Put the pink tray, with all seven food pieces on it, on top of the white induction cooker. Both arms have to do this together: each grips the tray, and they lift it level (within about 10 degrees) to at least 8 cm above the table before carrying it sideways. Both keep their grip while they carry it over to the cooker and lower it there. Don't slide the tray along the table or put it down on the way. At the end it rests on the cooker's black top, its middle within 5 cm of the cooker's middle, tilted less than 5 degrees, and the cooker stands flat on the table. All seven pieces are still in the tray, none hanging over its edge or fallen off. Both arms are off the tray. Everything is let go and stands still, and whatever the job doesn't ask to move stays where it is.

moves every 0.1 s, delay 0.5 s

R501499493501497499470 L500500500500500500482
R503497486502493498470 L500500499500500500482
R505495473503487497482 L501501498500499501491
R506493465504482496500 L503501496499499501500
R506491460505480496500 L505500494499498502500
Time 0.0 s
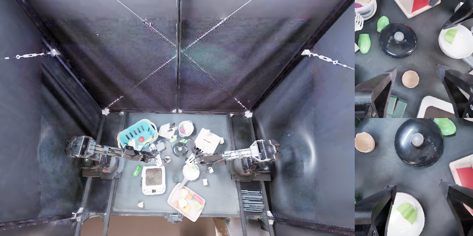C565 R525791317463588530575510565063 L490782316570568523544484412062

R507492460505480496500 L508497490499499502500
R508492459505479496500 L510496488499499502500
R507492460505480496500 L511496486498498502500
R507493460504480496500 L513496485498498502500
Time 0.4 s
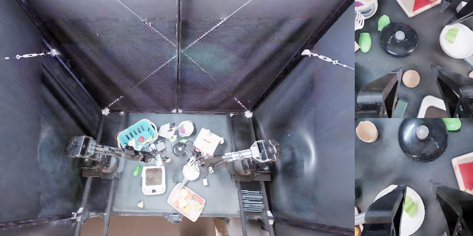C565 R526791311463588529570505572033 L490783317569568523545484412045

R506492459504480496500 L513497485498498503500
R504491458504480497500 L514497484498498503500
R503491457504480497500 L515497483498497503500
R503493457504480497500 L516497481497497504500
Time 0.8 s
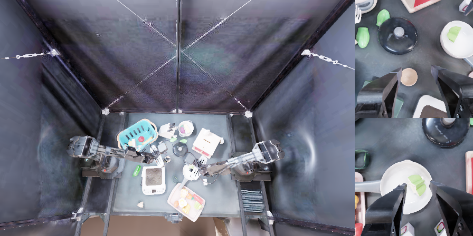C565 R529790297463589525550497586033 L491784315566572524549484415045

R503493458504480497500 L516497480497496504500
R502494457503480497500 L516498479497496504500
R503495457504480496500 L516499478497496504500
R503495457504481497500 L518499477496495505500
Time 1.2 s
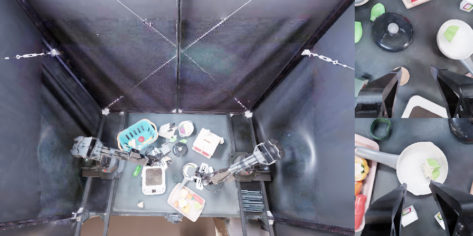C565 R533789284463590522528489595033 L494785311561576525554484417045

R504496456504480497500 L518500476496495505500
R504497456503480496500 L519500476495494505500
R504497455503480496500 L519500475495494505500
R505498456503481496500 L520500474495494506500
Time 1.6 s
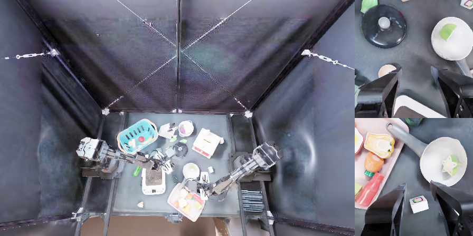C565 R535789270464591518503482598033 L499787305554580525560485421045

R505498455503481497500 L520500473495494506500
R504498455503480497500 L520502472495494506500
R505500456503480496500 L520502471495494506500
R503497470501487498500 L514498479496496503500
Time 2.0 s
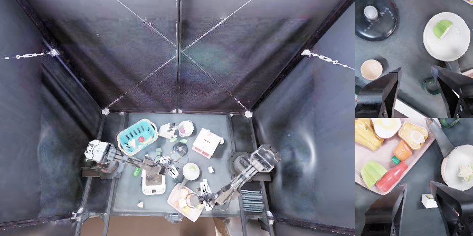C565 R538790257466593515478477595033 L504790299545586525567486427045

R502498472500489499500 L513498481496496503500
R501499472501488499500 L514498482496495503500
R502499471501488498500 L513499482497495503500
R501496479500492499500 L510495485498498501500
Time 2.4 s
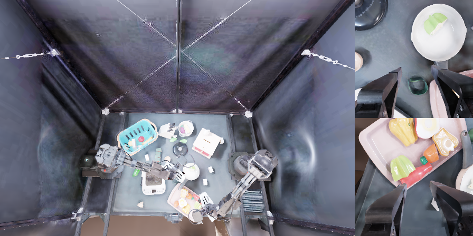C565 R540792243468594513455473585033 L510794291533591524575490434045

R501496482500492499500 L509494486498499500500
R500497482500491499500 L509495487497498501500
R501497482500490499500 L508495488497498501500
R501496483500491500500 L507494489
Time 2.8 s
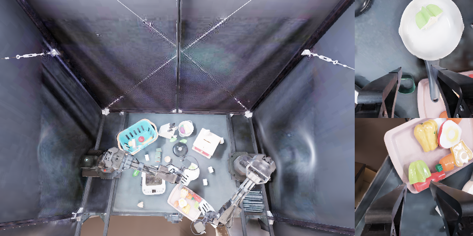C565 R542794235470595512442472577033 L514798286525594522580493440045

R500495485499493500500 L507492491498499499500
R500495486499494500500 L507492491498498499500
R499496486499493500500 L507492491
R500496485499493500500 L507494491499499499500
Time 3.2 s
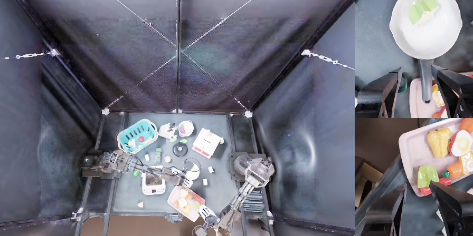C565 R543796230472595511434472570033 L516800283520596520582495443045

R500495487499495500500 L506492491
R499493490498497501500 L504489492
R498492492498498501500 L504487494
R498492493 L504487495
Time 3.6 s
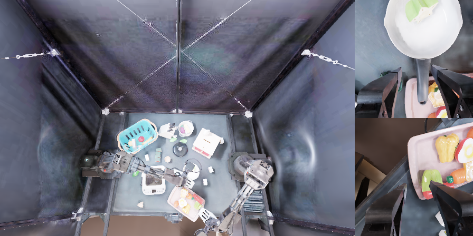C565 R543797227473596511428472564033 L517802281518597519584496445045

R498491492498498501500 L504487495
R498492493 L504487495
R499493494 L503489496
R500495496 L502491497
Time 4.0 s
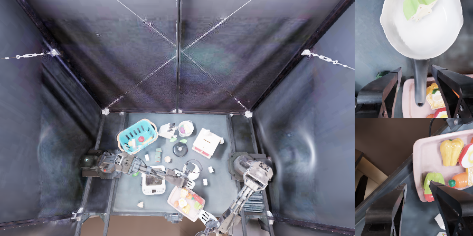C565 R544798226473596511425472560033 L518803280516597519584496446045

R500496498 L502492499
R499497499 L502492499
R499497499 L501494499
R499497499 L501496499
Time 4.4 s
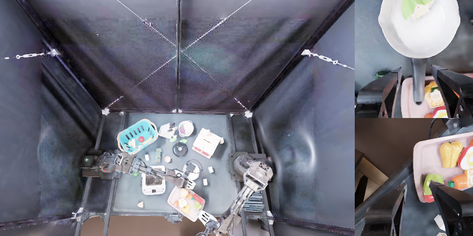C565 R543797225473596510424473560033 L519802280517597519584496446045

hold
R500498500
hold
hold
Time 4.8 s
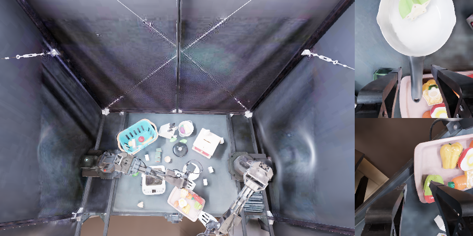C565 R543797224473596509424473559033 L519801279518597519584495446045

hold
hold
hold
L498509499500500501500
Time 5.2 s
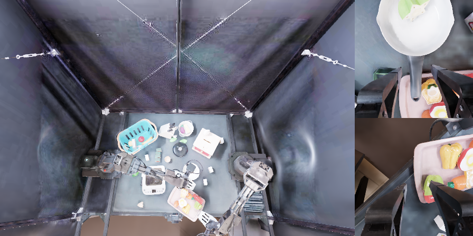C565 R543796224473596509424473559033 L519800279519597518584494446045

L497517497
L495524497
L492531497501500503500
L491531498501500504500
L490530500501500504500
L491527502501500504500
L492524503501500504500
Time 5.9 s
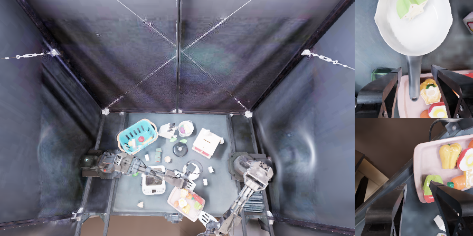C565 R543796224473596509424473559033 L520801278520596518584493446045

L491519504501500503500
L489515506501500503500
L488511506
L489506506
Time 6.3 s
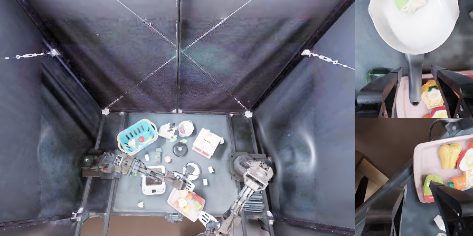C565 R543796224473596509424473559033 L519806277520596518584492446045

L492502506
L492501506500499500500
L492502507
L493503507
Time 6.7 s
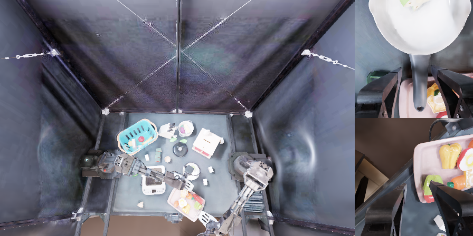C565 R543796224473596509424473559033 L517809277519597518584494446045

L495504506
L496505506
L496506506
L496506506
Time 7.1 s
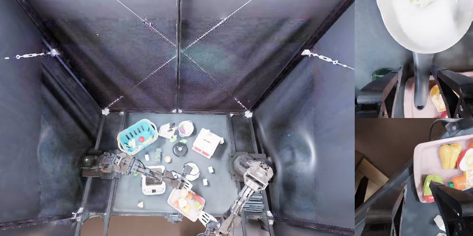C565 R543796224473596509424473559033 L515809278519597518584494445045

L496505505
L497505505
L497505504
L498504503
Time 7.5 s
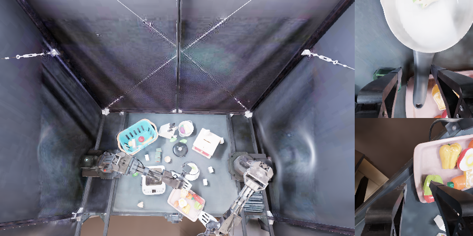C565 R543796224473596509424473559033 L514808278519597518583493445045

L498503503
L499503502
L499503502
L499503502
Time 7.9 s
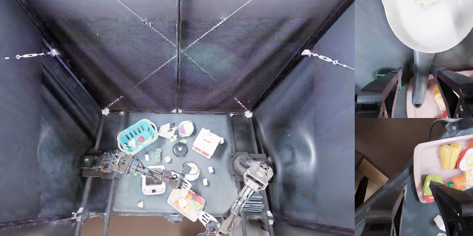C565 R543796224473596509424473559033 L514809278519597518583493445045

L499503502
L499502501
L500502498
L501501497
L501501497
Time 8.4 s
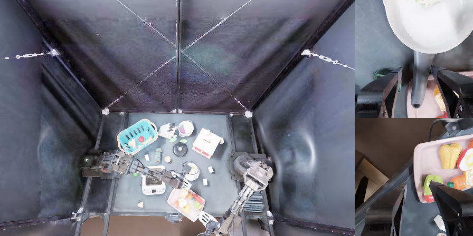C565 R543796224473596509424473559033 L514809278519597518584493446045

L501500497
L501500498
L501499498
L501499498
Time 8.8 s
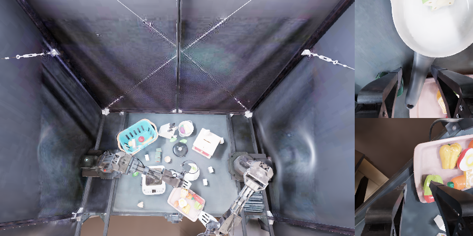C565 R543796224473596509424473559033 L513810280518597518584494446045

L501499498
L501499498
L501499498
L501499498
L501499498
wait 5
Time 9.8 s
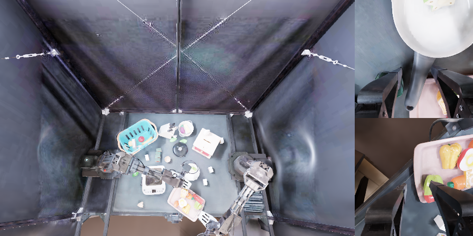C565 R543796224473596509424473559033 L513810280518597518584495446045

hold
hold
L501488500499500499488
L502477500499500498488
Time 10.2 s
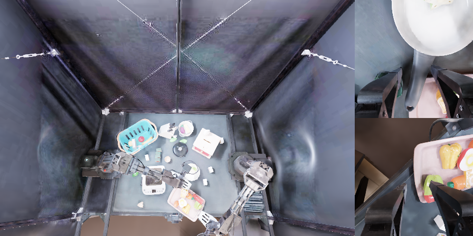C565 R543796224473596509424473559033 L513810279518597518584494446045

L500465497498500496493
L498453495496501494500
L488458488495502493500
L478468484495502494500
L472484481495502494500
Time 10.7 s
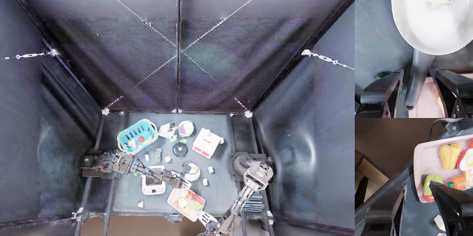C565 R543796224473596509424473559033 L513809279518597518584495446037

L472495482495501495500
L477500485496501496500
L485500493498501498500
L488501495498501498500
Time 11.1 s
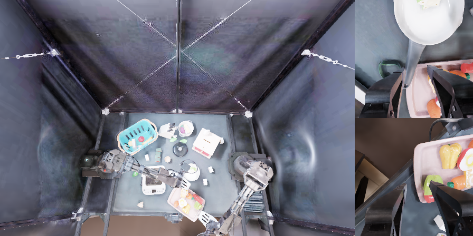C565 R543796224473596509424473559033 L511797277523596514583488446033

L489502496498500497500
L488503495498500497500
L489502495
L490502496498501499500
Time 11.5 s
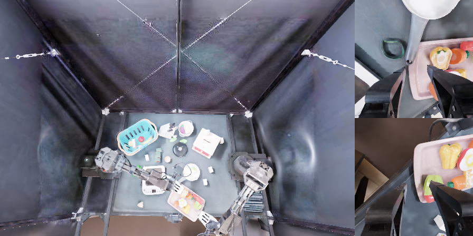C565 R543796224473596509424473559033 L503795270528595509582481445033

L491502497
L492502497498500498500
L491502497
L493501497
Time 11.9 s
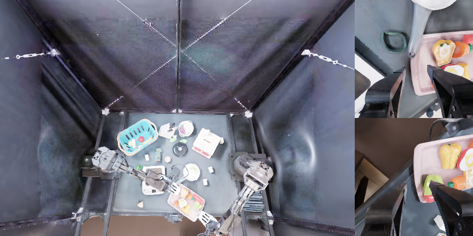C565 R543796224473596509424473559033 L500796268531595506581477446033

L495500499
L497500502
L497500502
L497500502
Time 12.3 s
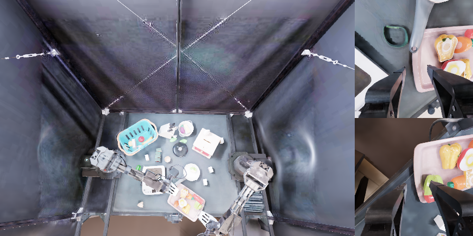C565 R543796224473596509424473559033 L498797266532595504580475446033

L497500502
L498500502
hold
hold
hold
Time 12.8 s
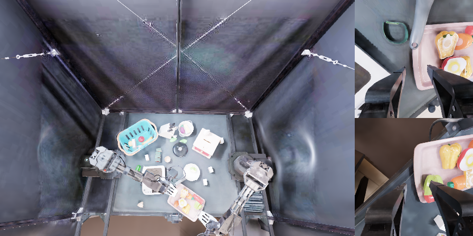C565 R543796224473596509424473559033 L497798265533594504580474446033

hold
R498507502 L501506498
R497516503 L503513495
R496526506500499500500 L503522493500501500500
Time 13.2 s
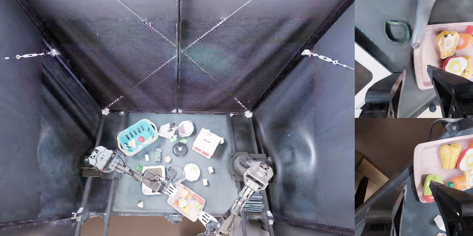C565 R543796224473596509424473559033 L496798266533594504580474446033

R495532509 L503528493
R495530510 L502526495
R496528510 L501524497
R497524508 L500521497
R497522508 L501518498
R498519508 L500517498
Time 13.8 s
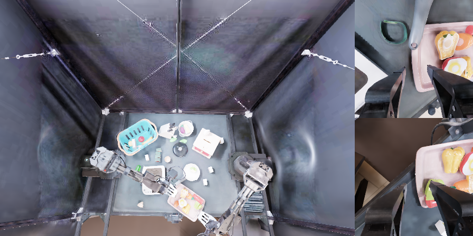C565 R542800223471596506423473558033 L498801264535594503580472446033

R499517508 L500515498
R500514507 L499512499
R499514507 L499511499
R499514507 L500512500
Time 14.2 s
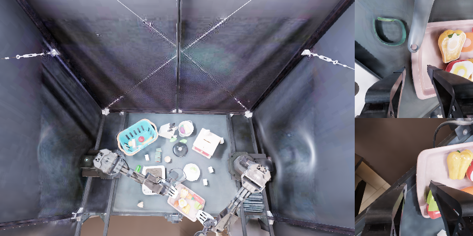C565 R541807224471596506423473558033 L499806263535594503579472446033

R499516508 L500513499
R499513507 L500511499
R500511507 L500508499
R501509507 L499506500
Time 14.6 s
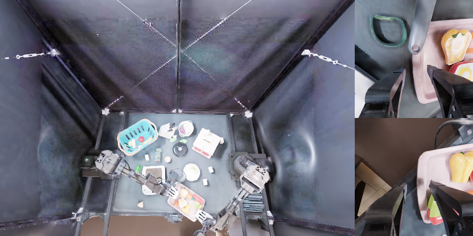C565 R540810225471596506423473558033 L499809262535594503579472446033

R501509507 L499507500
R501508506 L500506499
R501508506 L499506500
R501506506 L499506499
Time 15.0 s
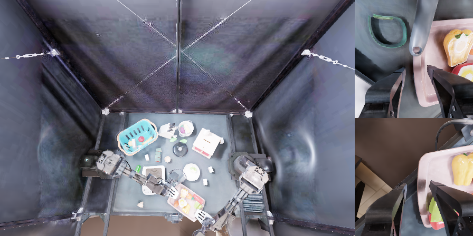C565 R539812225471596506423473558033 L499811262535594503579473446033

R500504503 L499506499
R500502502 L499506499
R500503503 L499506499
R501503502 L499506499
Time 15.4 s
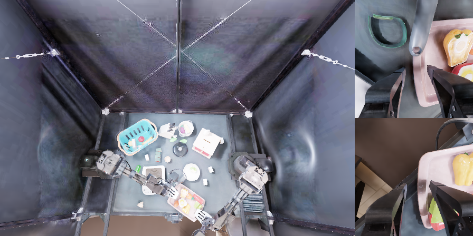C565 R539813226471596507423473558033 L499811262535594503579473446033

R499503502501500499494 L500506499500500501494
R498503504501500500494 L501506499500500501494
R497504505501500500489 L501506499500500501489
R496505505501500500489 L500506499500500501489
R497504505501500499489 L500506499500500501489
R499505504501500499489 L500505500500500501490
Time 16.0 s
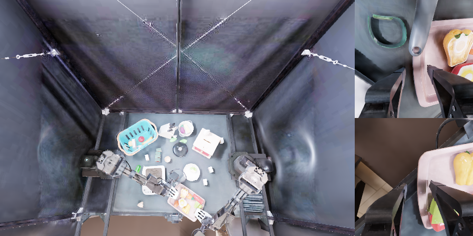C565 R540813226472596507423473558032 L499811262535594503579473445032

R500504503501500499490 L500505500500500501491
R502504501501500499492 L498505501501500502493
R502503501500499499495 L499504500501500501495
R502503501500499499495 L499504501500500501495
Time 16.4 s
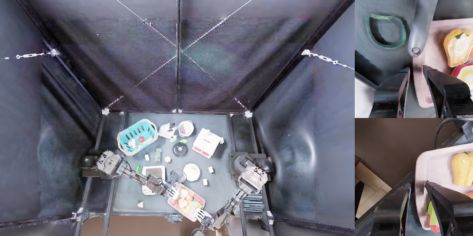C565 R539813226471595507423472558020 L500811262535594503579473445018

R502503501501499499504 L498504501500500501504
R502503501 L498504501
R501504501 L499504501
R501504501 L499504501
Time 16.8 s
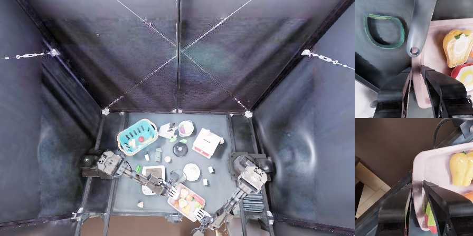C565 R538814227471595507424472559014 L500812262535594503579472446013

R502504501 L498504500
R502504502 L498504500
R502504501 L498504500
R499493500499500500490 L502493499500501500490
R496483498498500501490 L505483498499500498490
R497483497 L508483495
R499483496 L512483493
R502483493497499502490 L516485491499501497490
R503485492497499502490 L518487489499501497490
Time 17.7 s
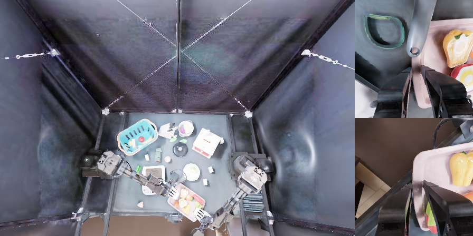C565 R538814227471595507424472559014 L500812262534594503579473446013

R501485494498499502490 L517485489499502497490
R499483496498500502490 L515484491499501497490
R496474499498500503490 L511475494499502497490
R493465500498500503490 L509465494499502496490
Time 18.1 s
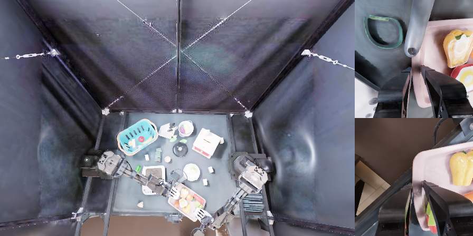C565 R539812227472596508424473559014 L501810262533594504580474446013

R491452501498500503490 L506452496499502496490
R490441501498500503490 L504441496498502496490
R489434500497500503490 L503435495498502496490
R489433500497500503490 L503433495498502496490
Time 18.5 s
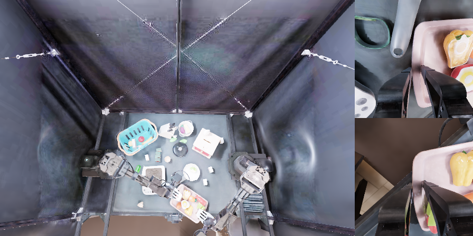C565 R542811225473596507423474559014 L504809260533594504581474447013

R489451501497500503490 L503451495498501496490
R489469501498500504490 L503469495498502496490
R490481500498500504490 L504480495499502496490
R489483500498500504490 L504482495499502496490
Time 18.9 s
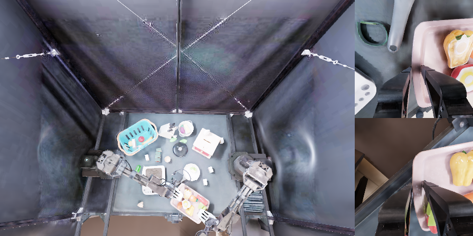C565 R543799226473596508423474558014 L505798260533594504581474447013

R489483500497500504490 L504483495498502496490
R490483500497500503490 L504483494498502496490
R491486500498500503490 L504486495499502496490
R491488501498500503490 L504487495499502496490
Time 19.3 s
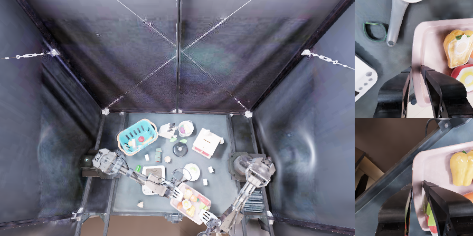C565 R543789226473596507423474558014 L505787260533594504581474447013

R490489501499500503490 L504487495499502497490
R490489501499500503490 L504487495499502497490
R490489501498500503490 L504487495499502496490
R491489501498500503490 L504489495499502496490
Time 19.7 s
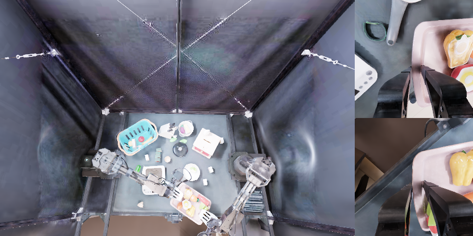C565 R543788226473596507423474558014 L505786260533594504581474447013

R490489501498500503490 L504489495499502497490
R486489503499500503490 L500489498499503497490
R482490506500500503490 L496489501499504496490
R474491511500500503490 L488491506500503496490
R468493515500500503490 L482493510500503497490
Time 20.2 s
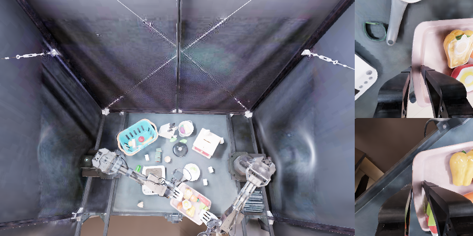C565 R543787226473596507423474559014 L504786260533594503581474447013

R461495520500500503490 L475495515500502498490
R457496523 L471497518
R455496525 L469498520
R454496526 L469498521500502498490
R455495526 L469498522
R455495527 L469499522
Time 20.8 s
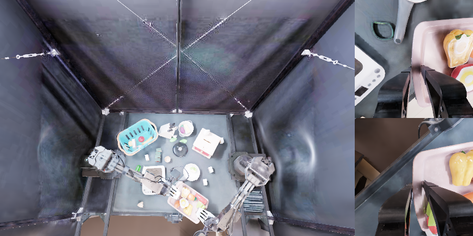C565 R538786228472596506423474558014 L499785263534594503579473446013

R455495527 L470499522
R456495528 L470500523
R455493528 L470500522
R455493528 L470500522
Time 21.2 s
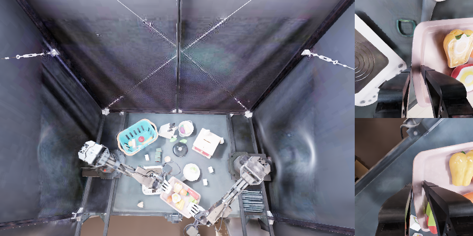C565 R526786235472596506423474558014 L488785270534594503579473445013

R456493527 L470500522
R456493528 L470501522
R456493529 L471502523
R457493528500500503490 L471503523
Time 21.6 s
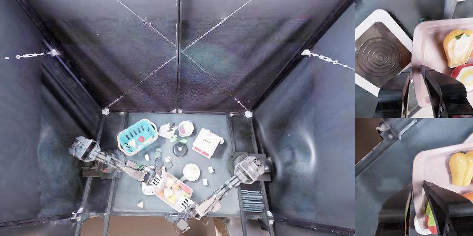C565 R514786243472596506423474558014 L476785278534594503579473445013

R468494521500500503490 L483503514
R472499518500500503490 L486508511
R473503517500500503490 L487513511
R472504519500500503490 L486515512
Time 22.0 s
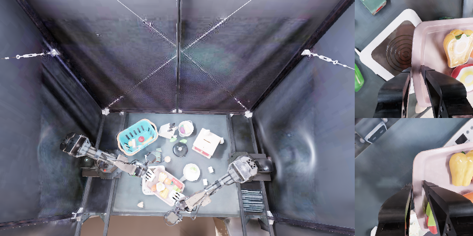C565 R502786250472596507423474559014 L464785285534594502579473445013

R479500514500500503490 L493510507
R483501511500499504490 L496511504
R485502510499499504490 L499513502
R485503510500500504490 L499514503
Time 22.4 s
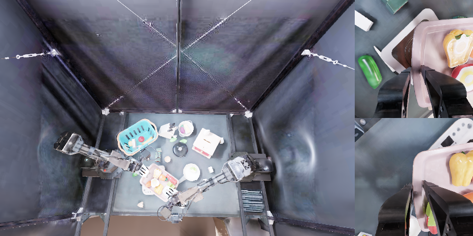C565 R493787255472596507424474559014 L456787291535594502578472444013

R486503511500500503490 L500513503
R487503513 L500511503
R488502512 L501511503500500501490
R489502511500499503490 L502511502
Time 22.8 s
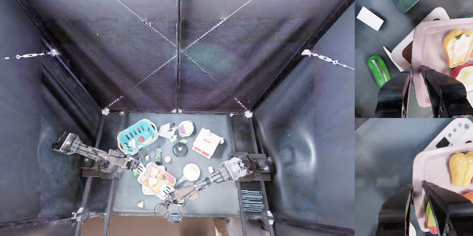C565 R489791258472596507424474559014 L452790293535594502578472444013

R489502511500500503490 L502512502
R490501511500500503490 L502509501
R490498512501500503490 L502507502
R490496512501500503490 L502505502
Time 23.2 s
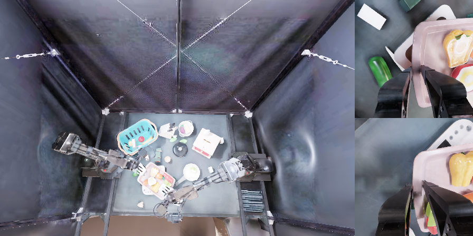C565 R488793258472596506424474559014 L451793293536593502577471444013

R490495512501500503490 L503504502
R490495512501500503490 L502504501
R490494511500500503490 L502503501
R490495511500500503490 L503503501
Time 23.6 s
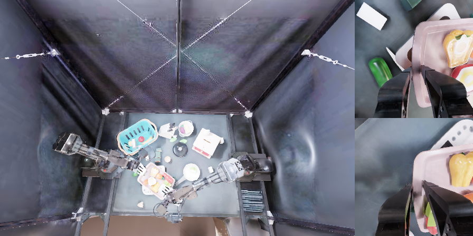C565 R488796258472596506424474559014 L451795294535594501577472443013

R490494511501500503490 L503503502
R490494511500500503490 L503503502
R490495511500500503490 L502504501
R490494511500500503490 L503503501
R489503514501500503490 L501509502501498501490
R489510516502500503490 L499513504
R489510516502500503490 L498513503
R490510516 L499512503
R491509516 L500511502
R492508516 L500511502500498500490
R492508516502500501490 L500510501
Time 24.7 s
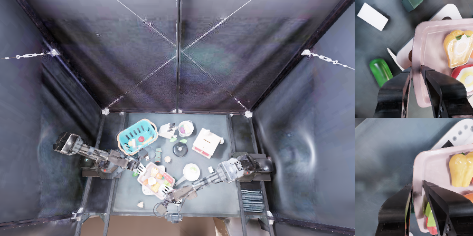C565 R487797258472596507423474559014 L451797294535594502578473444013

R493505515 L500507501
R492505515 L500507500
R492505515 L501507500
R493507516 L500508501500498501490
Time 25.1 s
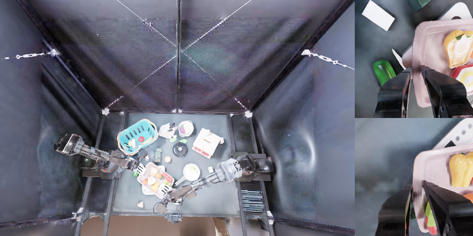C565 R486801259471595507423472558014 L449800295534594503579474444013

R494506516 L501507501
R494503515 L501505500
R494502515 L501504500
R494502515 L502503500
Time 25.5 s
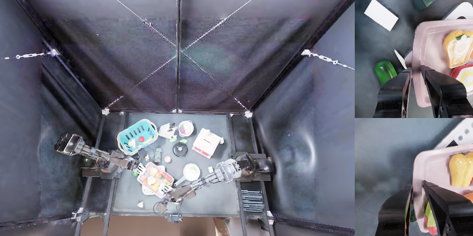C565 R486804260471595508423472557014 L449802296534594504579474444013

R494502515 L501504500
R494501515 L501504500
R494502515 L501504500
R494501515 L501504500
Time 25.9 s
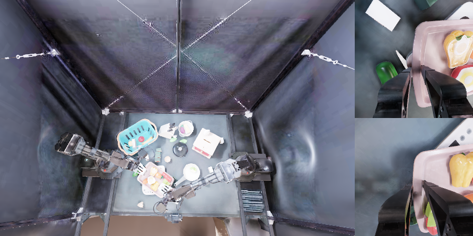C565 R486805260471595508423472557014 L448803296533594504579474445013

R494501515 L501504500
R494502515 L501504500
R493498512501501500519 L501503501499499500520
R492495510501501500519 L500503504499499500520
R492490508500502501514 L499501504500499500514
R496487497 L496500505
R499478491 L493491506
R502469489 L492482507
R505453485499498503500 L490469509
R508440480498498504500 L488461511
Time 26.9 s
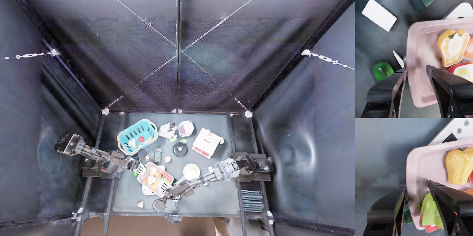C565 R485806264472595510424472558031 L449802296535594503579472445031

R511436476498498504500 L486459513
R513439474498497504500 L486460514
R509457479498498503500 L490477510500499503500
R504472484497498503500 L496491506
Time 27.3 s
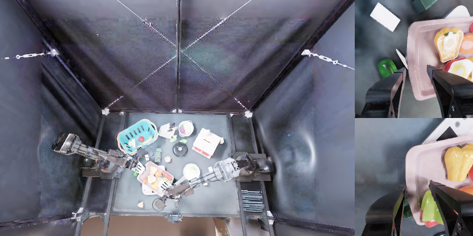C565 R486803266474596512424472559032 L448797297535593503579472445032

R500482489497499503500 L499500502
R499484490497499504500 L500502502
R499484490498499504500 L501503502
R499484490498499504500 L501503502
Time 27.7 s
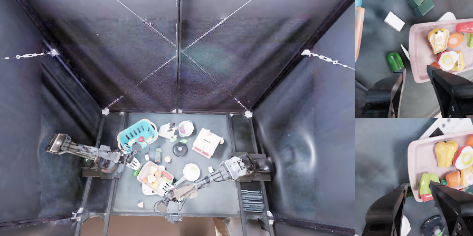C565 R490787262473596512424472558032 L443782300536593503579472445032

R500489491498499502500 L501503502
R500492493 L501502501
R500497497
R500498498
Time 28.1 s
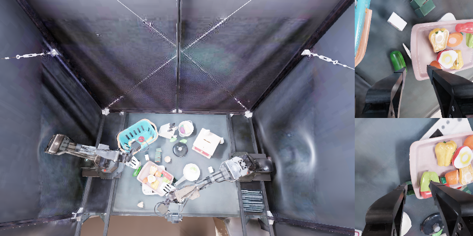C565 R490785261473596511424472558032 L442780301535594503579472445032

hold
hold
hold
hold
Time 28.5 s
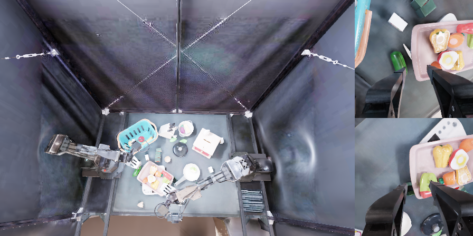C565 R490782259471595510424471558032 L443781301534594503580474446032

R506503504500499499518
R513506509500498497518
R523512517500498496510
R528519525500498495500
R530524530500499495500
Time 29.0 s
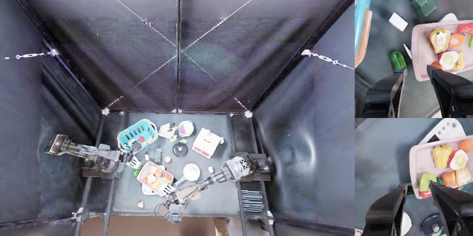C565 R490781259471595509424471558032 L443781301533594503580474446032

R530526531500499494500
R522521523500500495500
R520525520500500495500
R522532521500499495500
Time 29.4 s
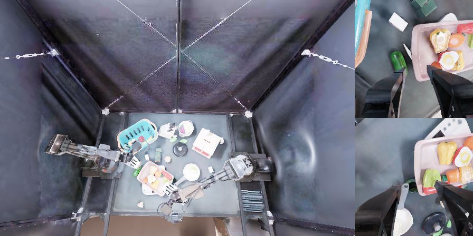C565 R495782260472596508422473556049 L443781301533594503580474446032

R518527518500500495500
R514530517501500496500
R513537517501500497500
R510542514
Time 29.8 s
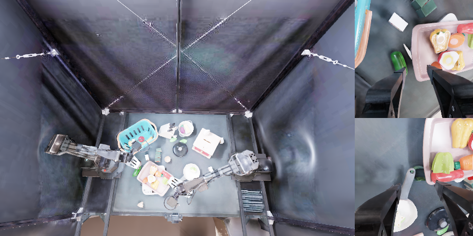C565 R503788268476597506420476555049 L443781301533594504580474446032

R508544512501501497500
R508543510502501496500
R509540508502501496500
R512529505501501496500
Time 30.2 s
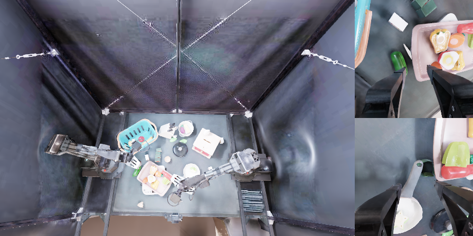C565 R507795272478597506419478554049 L443781301533594504580474446032

R515520502501501496500
R518515499501501497500
R520510496
R521508493
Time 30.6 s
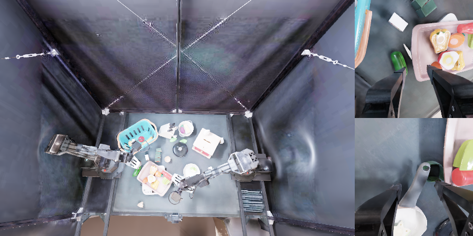C565 R508804274476597505418477553049 L443781301533594504580474446032

R521507493
R519509496
R517508498
R512501500
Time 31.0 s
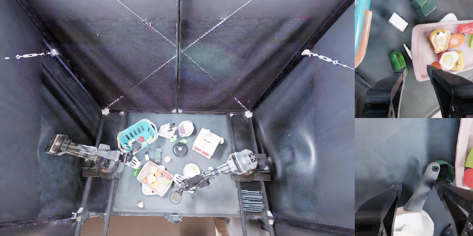C565 R510808274477597506419478554049 L443781301533594504580474446032

R509495502501501498500
R505483503
R501473503
R497467501
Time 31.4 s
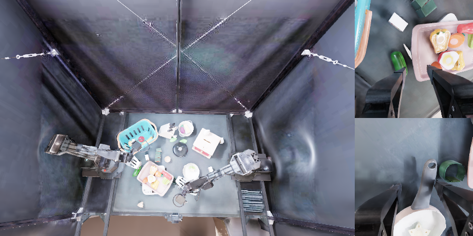C565 R514808270477597505419477553049 L443781301533594504580474446032

R496466501
R497472502
R497478502
R498490502
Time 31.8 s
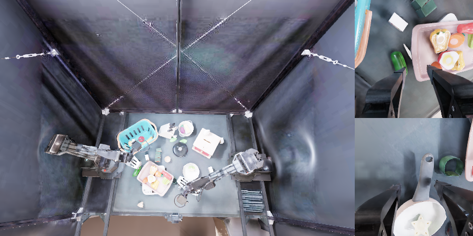C565 R516802270477597506419478554049 L443781301533594504580474446032

R500499503
R500504503
R500504503
R500504503
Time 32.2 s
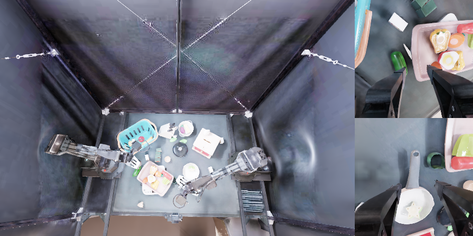C565 R515790270477597506419478554049 L443781301533594504580474446032

R500505503
R500505502
R500504501
R500505502
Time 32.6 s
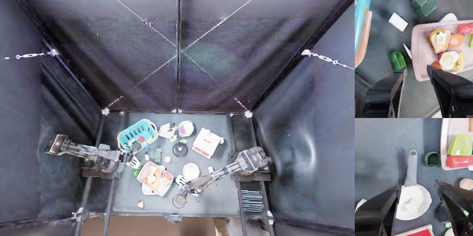C565 R514787270477597506419478554049 L443781301533594504580474446032

R500504502
R500504501
R500502500
hold
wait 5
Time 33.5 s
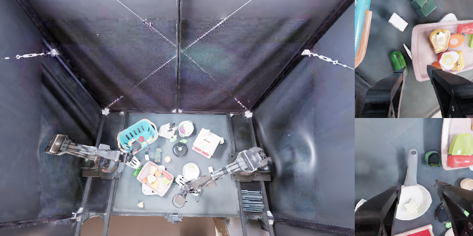C565 R514788270478597506419478554049 L443781301533594504580474446032

hold
hold
hold
hold
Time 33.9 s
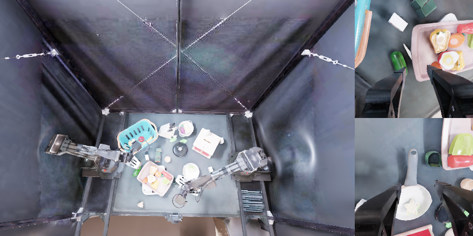C565 R514788270478597506419478554049 L443781301533594504580474446032

hold
hold
hold
hold
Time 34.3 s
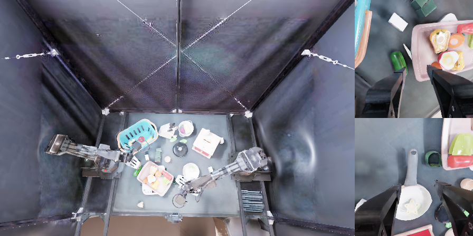C565 R514788270478597506419478554049 L443781301533594504580474446032

hold
hold
hold
hold
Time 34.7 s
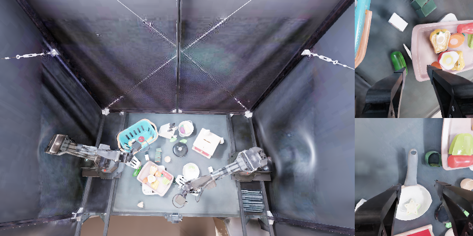C565 R514788270478597506419478554049 L443781301533594504580474446032

done
